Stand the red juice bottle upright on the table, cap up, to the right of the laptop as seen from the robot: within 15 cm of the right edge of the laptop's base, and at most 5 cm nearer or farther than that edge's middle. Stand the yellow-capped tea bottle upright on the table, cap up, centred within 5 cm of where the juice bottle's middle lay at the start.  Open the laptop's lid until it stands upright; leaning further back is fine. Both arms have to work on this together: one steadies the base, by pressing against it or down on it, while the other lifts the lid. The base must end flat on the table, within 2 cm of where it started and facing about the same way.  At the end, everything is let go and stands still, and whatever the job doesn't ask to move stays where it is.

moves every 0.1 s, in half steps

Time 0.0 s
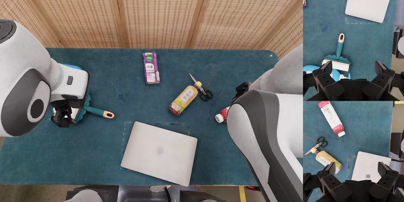C569 R569633292501600502495502400085e560550173 L444635300500600500494500400085e436550182

R509514507500496498500
R517530515502494496500
R532556526503488492500
R540570533503484490500
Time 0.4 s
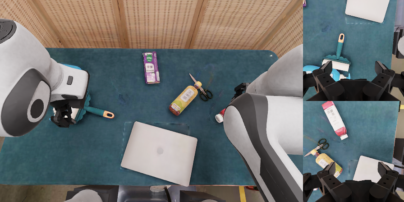C569 R573640296505600504501504400085e561548178 L444635300500600500494500400085e436550182

R549584541503482486500
R555594546503480484500
R557600548505478484500
R559600548503478484500
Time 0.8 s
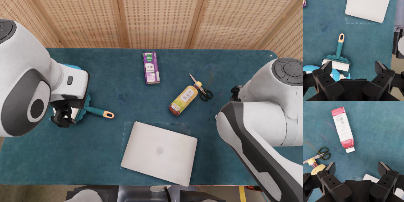C569 R583659304515599507517505402085e562543196 L444635300500600500494500400085e436550182

R559596550503478484500
R559596550501478482500
R555594550503478482500
R553592549501480482500
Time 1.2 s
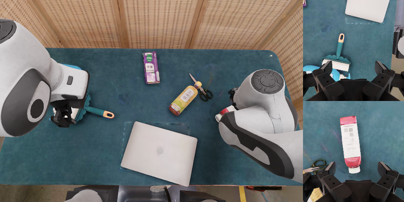C569 R594679314525596512533503406085e566543221 L444635300500600500494500400085e436550182

R545576541501484486500
R540562535501488488500
R526536524501492492500
R517524515502494494500
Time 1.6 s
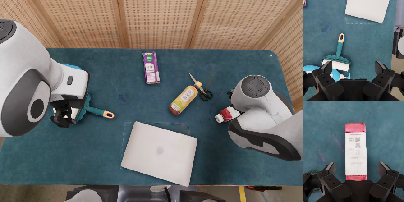C569 R601690319531594514541500409085e573547237 L444635300500600500494500400085e436550182

R507510508
R502504504
hold
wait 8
R504522500
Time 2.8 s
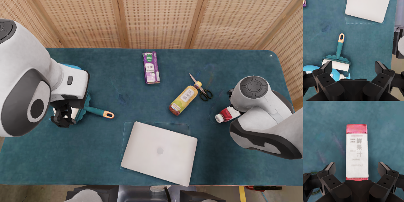C569 R602691320532594515542500409085e574548239 L444635300500600500494500400085e436550182

R508546501
R508556503
R506546506
R504528506
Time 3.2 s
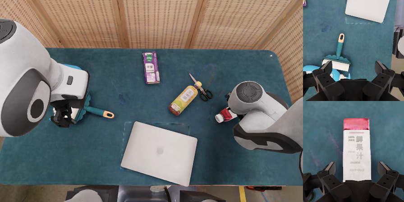C569 R603701320532594515542500409085e576553248 L444635300500600500494500400085e436550182

R502528502
R504526502
R504520502
R502508502
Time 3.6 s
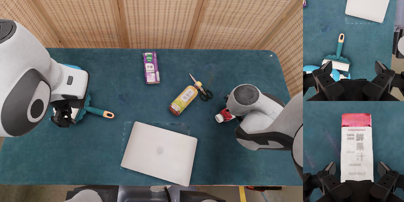C569 R604706320532594515542500409085e577555252 L444635300500600500494500400085e436550182

hold
hold
hold
R500500500500500500460
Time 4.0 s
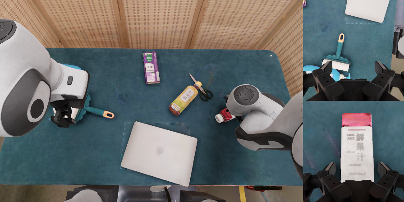C569 R604706320532594515542500409084e577555252 L444635300500600500494500400085e436550182

R500500500500500500460
R500500500500500500460
R500500500500500500460
R500500500500500500460
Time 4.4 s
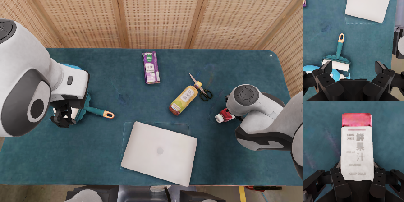C569 R604706320532594515542500409052e577555252 L444635300500600500494500400085e436550182

R500500500500500500460
R500488500500500500460
R498476500498500502460
R491444489497500508460
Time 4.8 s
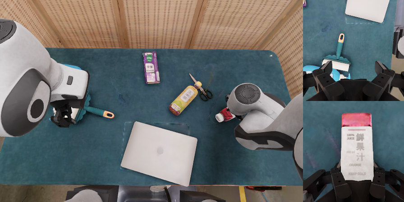C569 R603703321530594514542500409051e577554249 L444635300500600500494500400085e436550182

R486420475493500514490
R484420463489500519490
R479442461487500521490
R467438454484500533490
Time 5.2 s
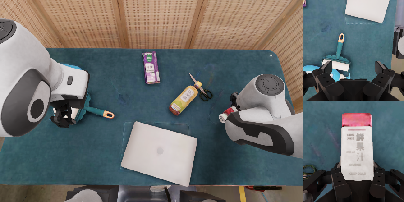C569 R600690314518598507541499409051e572546233 L444635300500600500494500400085e436550182

R458430437481500545490
R449418419476498556490e449474401
R436426410474498564490e464482416
R434440414476498566490e484492445
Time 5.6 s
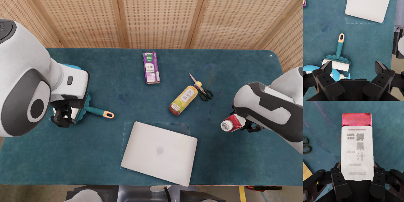C569 R590677299483598491541499409051e566542219 L444635300500600500494500400085e436550182

R451460427480500555490
R457474429479500549490
R451478429479498551490
R453478431477498552490
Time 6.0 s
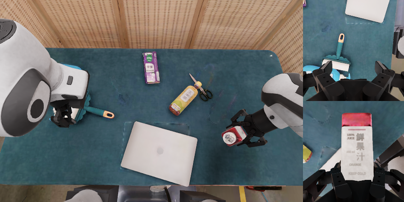C569 R581672283449582476542499409051e568542219 L444635300500600500494500400085e436550182

R458496433477500552490
R457508431477500552490
R457528431479500551490
R458540433479500551490
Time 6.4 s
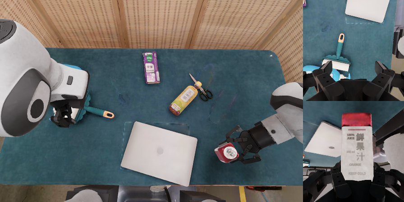C569 R572675267424554464542499409051e578546230 L444635300500600500494500400085e436550182

R465550448485502541490
R473552460488502533490
R487532483495500518490
R494514496499500510490
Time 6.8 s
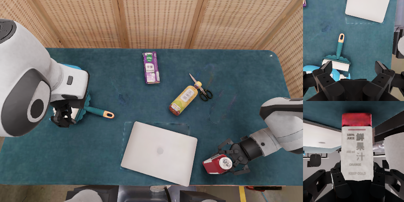C569 R567685259415535461542499409051e588554245 L444635300500600500494500400085e436550182

R499504508
R496502504
R494506502
R496508502
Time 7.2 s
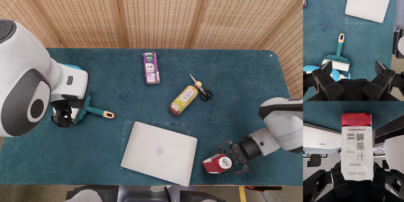C569 R567686259415535461542499409051e589555246 L444635300500600500494500400085e436550182

R496502502
R498500502
R498500502
R498500502
R498500502
R498500502
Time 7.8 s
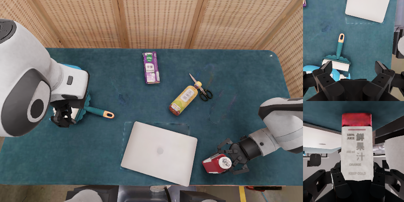C569 R567687259415535461542500409051e590556247 L444635300500600500494500400085e436550182

R496500502
R496500502
R498500502
hold
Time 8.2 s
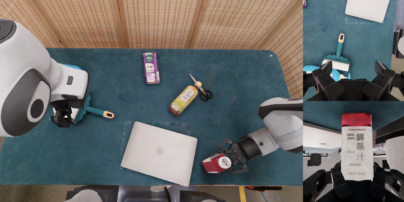C569 R567687260415534461542500409051e590556247 L444635300500600500494500400085e436550182

hold
R500498500500500500534
R500498500500500500534
R500498500500500500534
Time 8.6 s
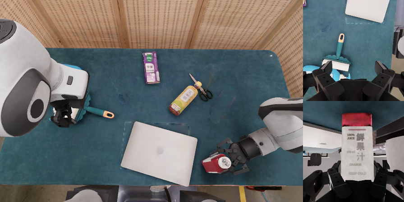C569 R567687260415534461542500409064e590556247 L444635300500600500494500400085e436550182

R500498500500500500526
R508488503500500500517
R518480507500500500508
R533464514
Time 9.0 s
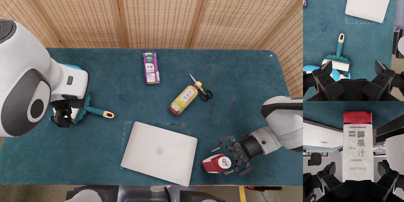C569 R569684261414534461541501409085e589555245 L444635300500600500494500400085e436550182

R541458515
R547446521
R550440525
R539440538503498492500
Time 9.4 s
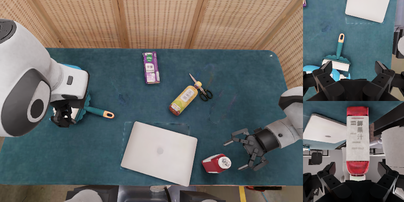C569 R577675265414534462541501409085e589553242 L444635300500600500494500400085e436550182

R525442548507496488500
R496450566513492479500
R479458580517492477500
R458476599524492468500
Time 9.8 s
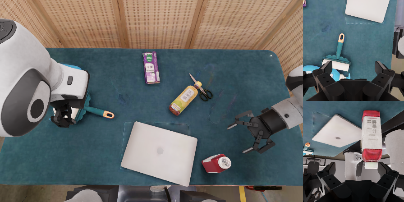C569 R578664281423552463546505411085e580548235 L444635300500600500494500400085e436550182

R449486604528490464500
R443504610528488462500
R443514608526488462500
R449534610526488464500
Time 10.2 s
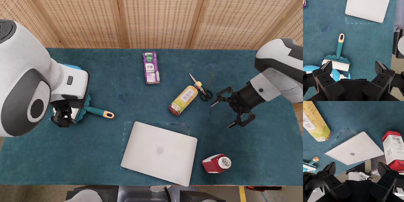C569 R566664304444577470556509418085e571545232 L444635300500600500494500400085e436550182

R453540609524488462500
R453556605522486465500
R455564603520486465500
R460570595518488467500
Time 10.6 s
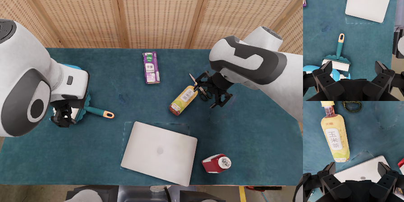C569 R556676326468592479566506425085e568548241 L444635300500600500494500400085e436550182

R464570589518488467500
R471562572514490473500
R478554558511492479500
R490534537505496488500
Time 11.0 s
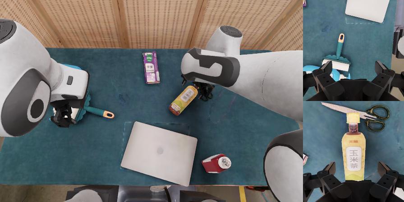C569 R550688339485598487571501430085e566554253 L444635300500600500494500400085e436550182

R498522524503498492500
R501508508
R500502504
hold
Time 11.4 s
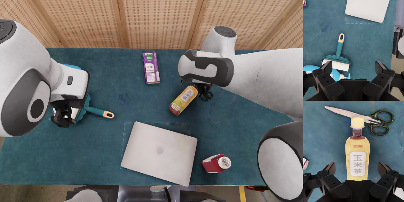C569 R549689341487598488572500431085e565556255 L444635300500600500494500400085e436550182

hold
hold
R500524498
R498550494
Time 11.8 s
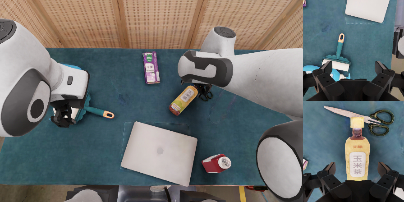C569 R549692341488598487572500431085e565557256 L444635300500600500494500400085e436550182

R495560492
R495550492
R498528496
R498528496
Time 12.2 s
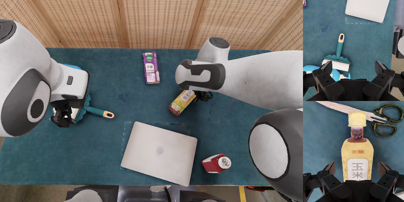C569 R549701340488598487572500431085e565560261 L444635300500600500494500400085e436550182

R498528496
R498524496
R500510498
hold
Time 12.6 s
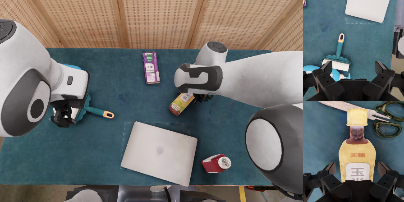C569 R548705339488598488572500431085e565562263 L444635300500600500494500400085e436550182

hold
hold
R500502500500502500460
R500502500500502500460
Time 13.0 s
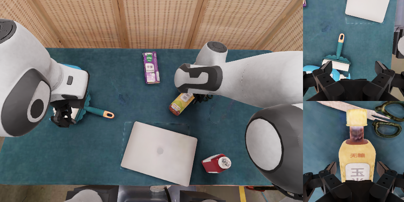C569 R548705339488598488571500430077e565562263 L444635300500600500494500400085e436550182

R500502500500500500460
R500502500500500500460
R500500500500500500460
R500502500500500500460
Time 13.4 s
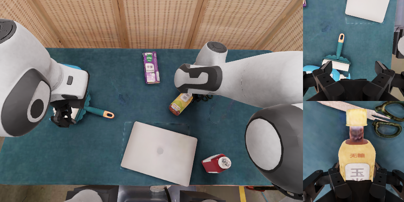C569 R548705339488598488572500430057e565562262 L444635300500600500494500400085e436550182

R500488500500500500460
R502474502500500500460
R516438507508504493490
R531410514513510487490
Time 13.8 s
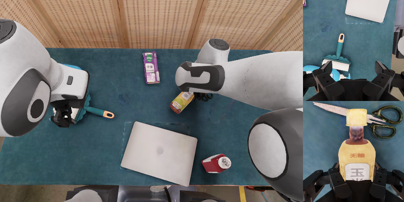C569 R551698341490599491570501429057e565559259 L444635300500600500494500400085e436550182

R555396520522516474490
R570404525526522466490
R584422527531526458490
R586432522531526456490
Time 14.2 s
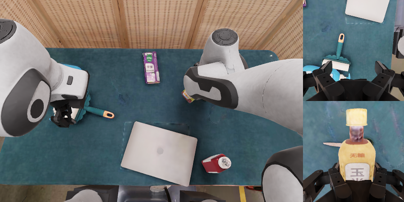C569 R563682346511599508559500419057e562551247 L444635300500600500494500400085e436550182

R583448515529526452490
R581456509529526452490
R578462497527526448490
R573464487525526448490
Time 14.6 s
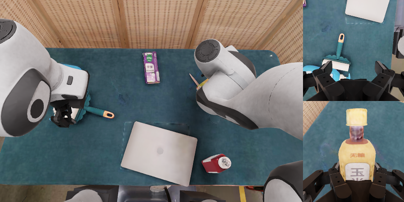C569 R582673347550584521541499409057e561549242 L444635300500600500494500400085e436550182

R568468473521526449490
R564472466521526449490
R563490450517526447490
R558504444514526445490
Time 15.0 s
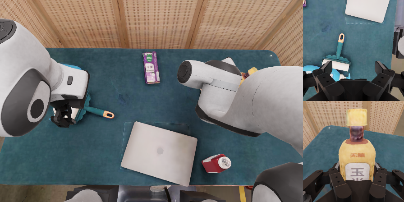C569 R595670338580557518522499402057e557550245 L444635300500600500494500400085e436550182

R550524435512526445490
R550532431510526445490
R540544437507522453490
R535548450504518462490
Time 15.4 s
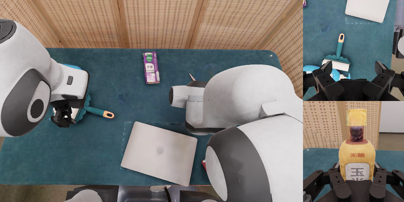C569 R605680323597525505505499400057e548560258 L444635300500600500494500400085e436550182

R517532477503510478490
R507514491501506488490
R498498502
R500498502
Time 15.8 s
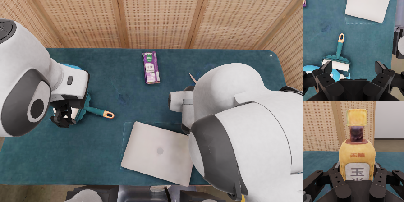C569 R606684321598518502502500400057e545566264 L444635300500600500494500400085e436550182

R502504500
R500504502
R502504502
R502504502
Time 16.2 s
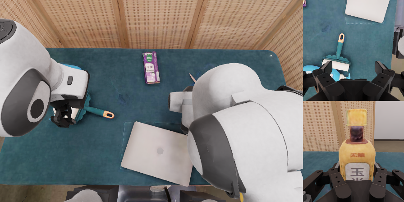C569 R606684321599517501502500400057e545567265 L444635300500600500494500400085e436550182

R502504502
R502504502
R502504502
R500504500
R500504500
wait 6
R500502502500500502529 L500500500500500500460
R500502502500500502529 L500500500500500500460
R500502502500500502529 L500500500500500500460
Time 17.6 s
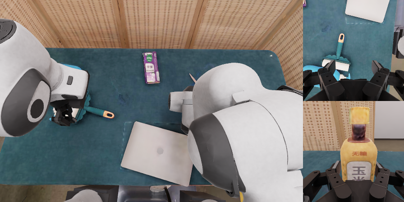C569 R606685321598518501501500400064e545567265 L444635300500600500494500400073e436550182

R500496500500500498521 L500500500500500500460
R488488499500500498512 L500500500500500500460
R478482499 L500500500500500500460
R460472495498500502500 L500500500500500500460
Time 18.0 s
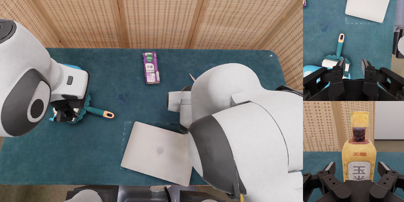C569 R604683321599517502502500400085e544566264 L444635300500600500494500400030e436550182

R447466487494500506500 L500500500500500500466
R428468471489498513500 L500500500500500500475
R417472459483498519500 L500500500500500500484
R406486442474494528500 L500500500500500500494
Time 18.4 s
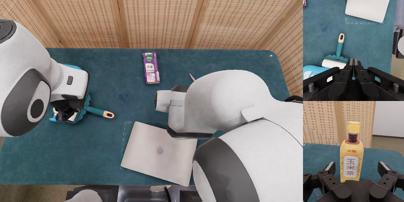C569 R588678316596528501504490401085e544558254 L444635300500600500494500400001e436550182

R401496432466492536500
R399504420465488540500
R396504419465488542500
R394508419467484542500 L514516503498500496499
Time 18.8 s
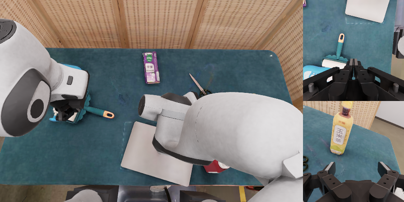C569 R566679301584554499520468407085e548549239 L445636300500600499494499400001e436549184

R396508419467482542500 L526530506493502490499
R396508419469478542500 L549558513489504483499
R396506417471478544500 L559570518487504479499
R394506419473476544500 L576588523484504475499
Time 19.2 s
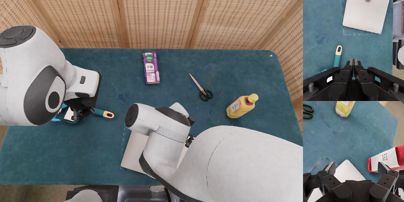C569 R544681285564577497546459421085e552544224 L455647302512599491491492401001e435545196

R396506419475474544500 L586596524482504471499
R394508419479470543500 L590602528482504469499
R394508419481470545500 L588600530482504469499
R394508419483470545500 L588598528482504469499
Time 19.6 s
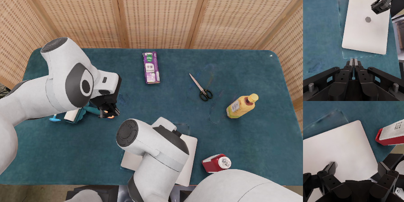C569 R521683269538592495573467441085e557542211 L473668306532592477485481403001e438542224

R395508421485468545500 L590598528480504467499
R397508423489466543500 L586598528482504469499
R401508422491468543500 L584594527482504471499
R418506435492474537500 L572576521486504475499
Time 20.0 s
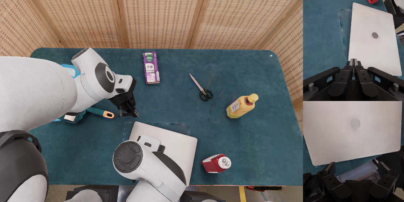C569 R500685254511599494592488463085e561541206 L490688310549580464477472407001e448549252

R432504448494478530500 L559560520489504479499
R458502469497486520500 L535536514493502486499
R475502480499492514500 L521522509493500492499
R491502493500496506500 L508508503
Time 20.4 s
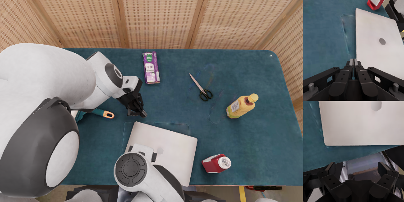C569 R492685248499600492596499472085e561541206 L497696313555573459474469409001e451556264

L504502502
hold
hold
hold
R502518502500502500460 L500510500
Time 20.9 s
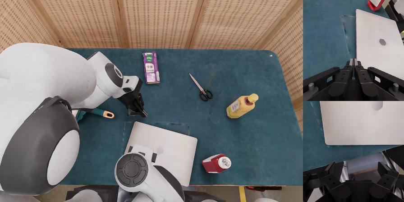C569 R491685247498600492596500472085e561541206 L497696313555573459474469409001e451557264

R502538502500502500460 L500518498
R502562500500502500460 L500530498
R500568500500500502460 L500534498
R498564500500500502460 L500532496
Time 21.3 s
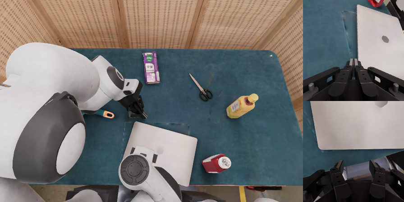C569 R492697247498600492596500471048e549543215 L497701312555573459474468409001e452559268

R498558502500500502460 L500530494
R496546504500500500460 L500522494
R496538504500500500467 L498518494
R498522504500500500476 L497510492
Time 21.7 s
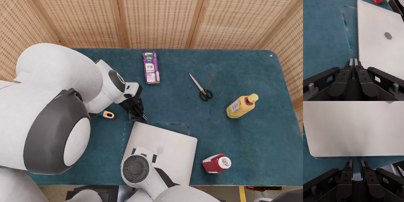C569 R492706248498600492596499471010e538546223 L497706311555573459474468409001e453561270

R500514506500500502486 L497508492
R501504508 L497506492
R500502506 L498506494
R500502506 L498506496
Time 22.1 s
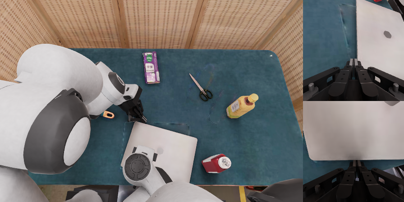C569 R492707249497600492596500471002e537547225 L497707309555573459474468409001e453561270

R502502506 L500506498
R503500510 L500504498
R503500514
R505498518
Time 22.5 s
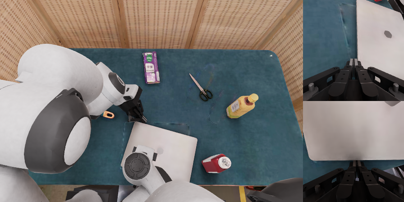C569 R492708250498600492596500472002e537547225 L497707309555573459474469409001e453562270

R505496522
R505490522
R505484520
R505472518 L498502496
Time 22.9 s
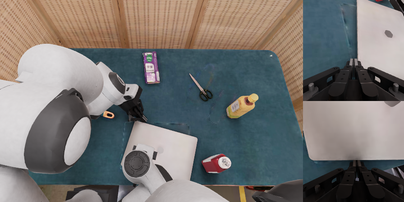C569 R493706250498600491596499472002e539547224 L497707310555573460474469408001e453562270

R505464518 L497502492
R505454520 L497502492
R505450522 L497502492
R508442526 L497502492
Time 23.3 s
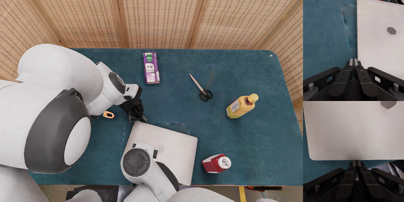C569 R493698251498600491596499472002e548543217 L497707310555573460474469408001e453562270

R508438528 L497502492
R510432531 L498502494
R510430535 L498502494
R510436537 L498502494
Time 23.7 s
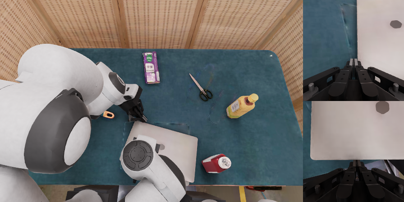C569 R494685255498600492596500472002e560541208 L497707310555573460474469408001e453562270

R511444539 L498502496
R510458535 L498502496
R510464533 L498502496
R505474516 L494494506
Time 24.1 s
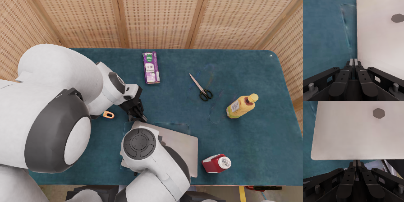C569 R495677260498600492596500471002e566542203 L497707310555573460474469409001e453562270

R500480500 L491484517
R497490492 L491484517
R499496492 L497488512
L504496504
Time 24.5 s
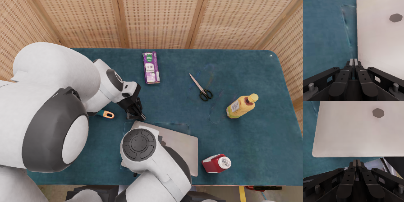C569 R495675259498600492596500471002e567542202 L495705311555572459473468409001e452561270

L504498504
L503498508
L503498508
L502498506
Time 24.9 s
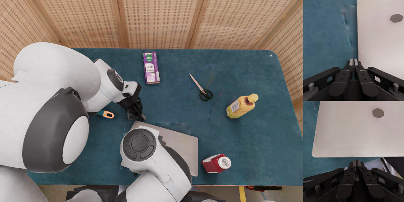C569 R495675259497600492596500471002e567542202 L496705312555573459474468409001e452561270

hold
hold
hold
R498500496 L473496510502500498499
R497500492 L445492518504500494499
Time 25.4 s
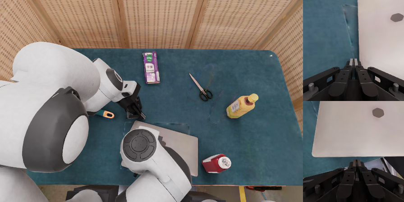C569 R495675259497600492596500471002e567542201 L493705313556573460474470408001e451561270

R497502492 L421486521505500490499
R500506496 L421482519507498488499
R500508500 L436484472511498485499
R498508500 L447486421513498481499
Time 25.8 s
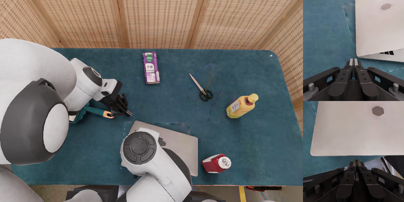C569 R495676258497600493596500471002e567542201 L478702313563569465472478406001e444559269

R498508500 L462492384513498483499
R498508500 L471496390515498485499
R498510500 L493500398515498487499
R498510500 L505504399515498487499
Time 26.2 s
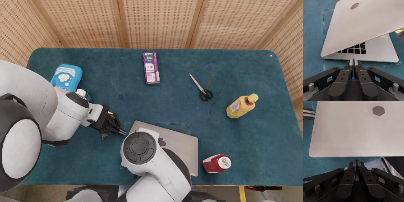C569 R495677258497600493596500471002e566542202 L474701290571565473472490405001e440552260

R498510500 L523508422515500491499
R498508500 L537512447518500493499
R498506502 L532514476512500497499
R498504502 L521514485
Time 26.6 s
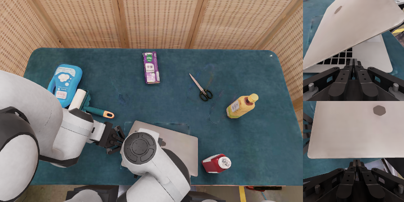C569 R495678258497600493596500471002e565542203 L480703280574564478472500404001e441551257

R498504504 L506510498
R500506506 L502510502
R501508510 L500508500
R501508512 L500506502
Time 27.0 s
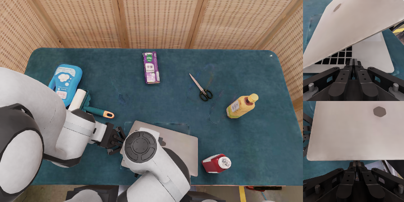C569 R495679259497600493596500471002e564541204 L480705280574564478472500404001e442552259

R501496516 L500506502
R503486520 L500508500
R508466536502500498499 L500508500
R513450549506500498499 L500506500
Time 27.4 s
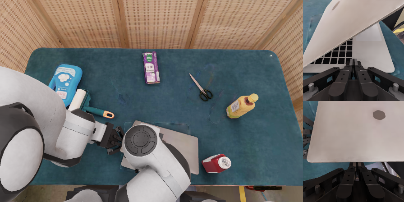C569 R496676263498600493596500471002e565542203 L480705280574564478472500404001e442552259

R518442565508500497499 L500506500
R521446571508500499499 L500506500
R523452577506498498499 L500506500
R525456583506498498499 L500506500
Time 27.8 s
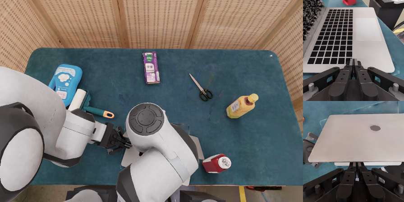C569 R500665276499600498596501471002e568542200 L480705280574564478472500404001e442552259

R526464590506500498499 L500506500
R528470592506500498499 L500506500
R528480592506500496499 L500506500
R528488590506500496499 L500506500
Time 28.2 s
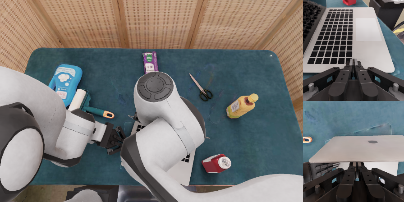C569 R505659294500600502596501471002e565541205 L480705280574564478472500404001e442552259

R526496585506498496499 L500506500
R525502581506498498499 L500506500
R520506567 L500506500
R518508555504500498499 L500506500
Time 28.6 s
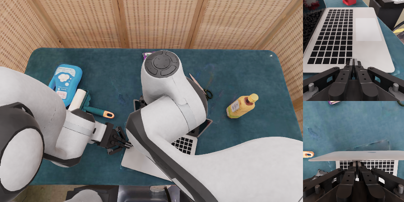C569 R509659308501600505596501471002e561541212 L480705280574564478472500404001e442552259

R512508537 L500506500
R510506527 L500506500
R503494508 L496496500
R500482496 L494484502
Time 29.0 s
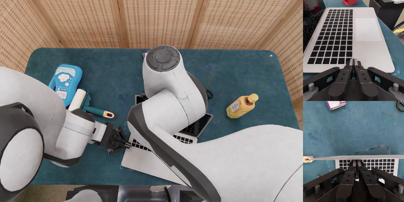C569 R511659311502600506596500471002e560542215 L480705280574564478472500404001e442552259

R499484492 L494484502
R500492494 L496490498
R502504500 L498500494
R500504502
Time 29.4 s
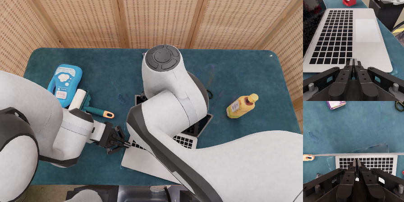C569 R510657310502600506596500471002e561541213 L479703280573564478472500404001e441551256

hold
hold
hold
hold
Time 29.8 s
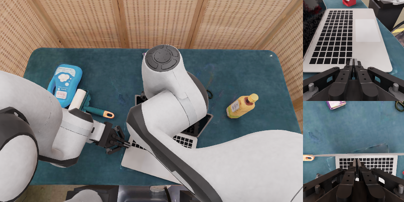C569 R510657310502600507596500471002e561541213 L479703280574564478472500404001e441551256

hold
R498494496500500500540 L496492502500500500540
R497488488500500500540 L490486503500500500540
R494476476500500500540 L480472505498500500540
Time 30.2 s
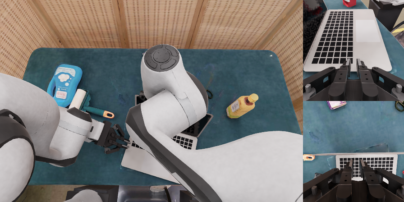C569 R510656309502600507596500471019e561541212 L478701281574564478472500404018e440549254

R494468468500500500540 L474464504498500500540
R489462461500500500540 L468454508500500500540
R489462459500500500540 L466452506500498500540
R491466460500500500540 L470458504498500500540
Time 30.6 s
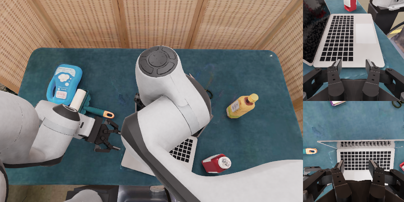C569 R508648302502600507596500471055e565541204 L471692283574564479472500404053e437546245

R494470466498500500535 L476464504498500500536
R495482478498500500526 L486478503500500500527
R495488486500500500517 L490484503500500500518
R497496492500500500508 L496496498498500500510
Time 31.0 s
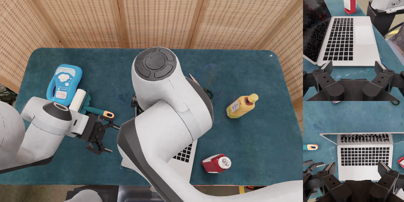C569 R507645299502600507596500472085e567542201 L468688283574564478472500404084e436544239

R502498494
R502498496
hold
hold
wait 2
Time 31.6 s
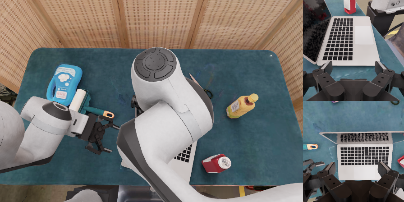C569 R507644298502600507596500471085e567542200 L468688283574564478472500404085e436544239

hold
hold
hold
hold
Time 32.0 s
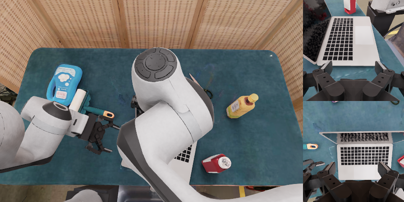C569 R507644298502600506596500472085e567542200 L468688284574564478472500404085e436544239

hold
hold
hold
hold
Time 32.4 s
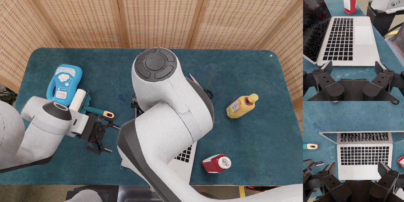C569 R507644298502600506596500472085e567542200 L468688284574564478472500404085e436544239

done
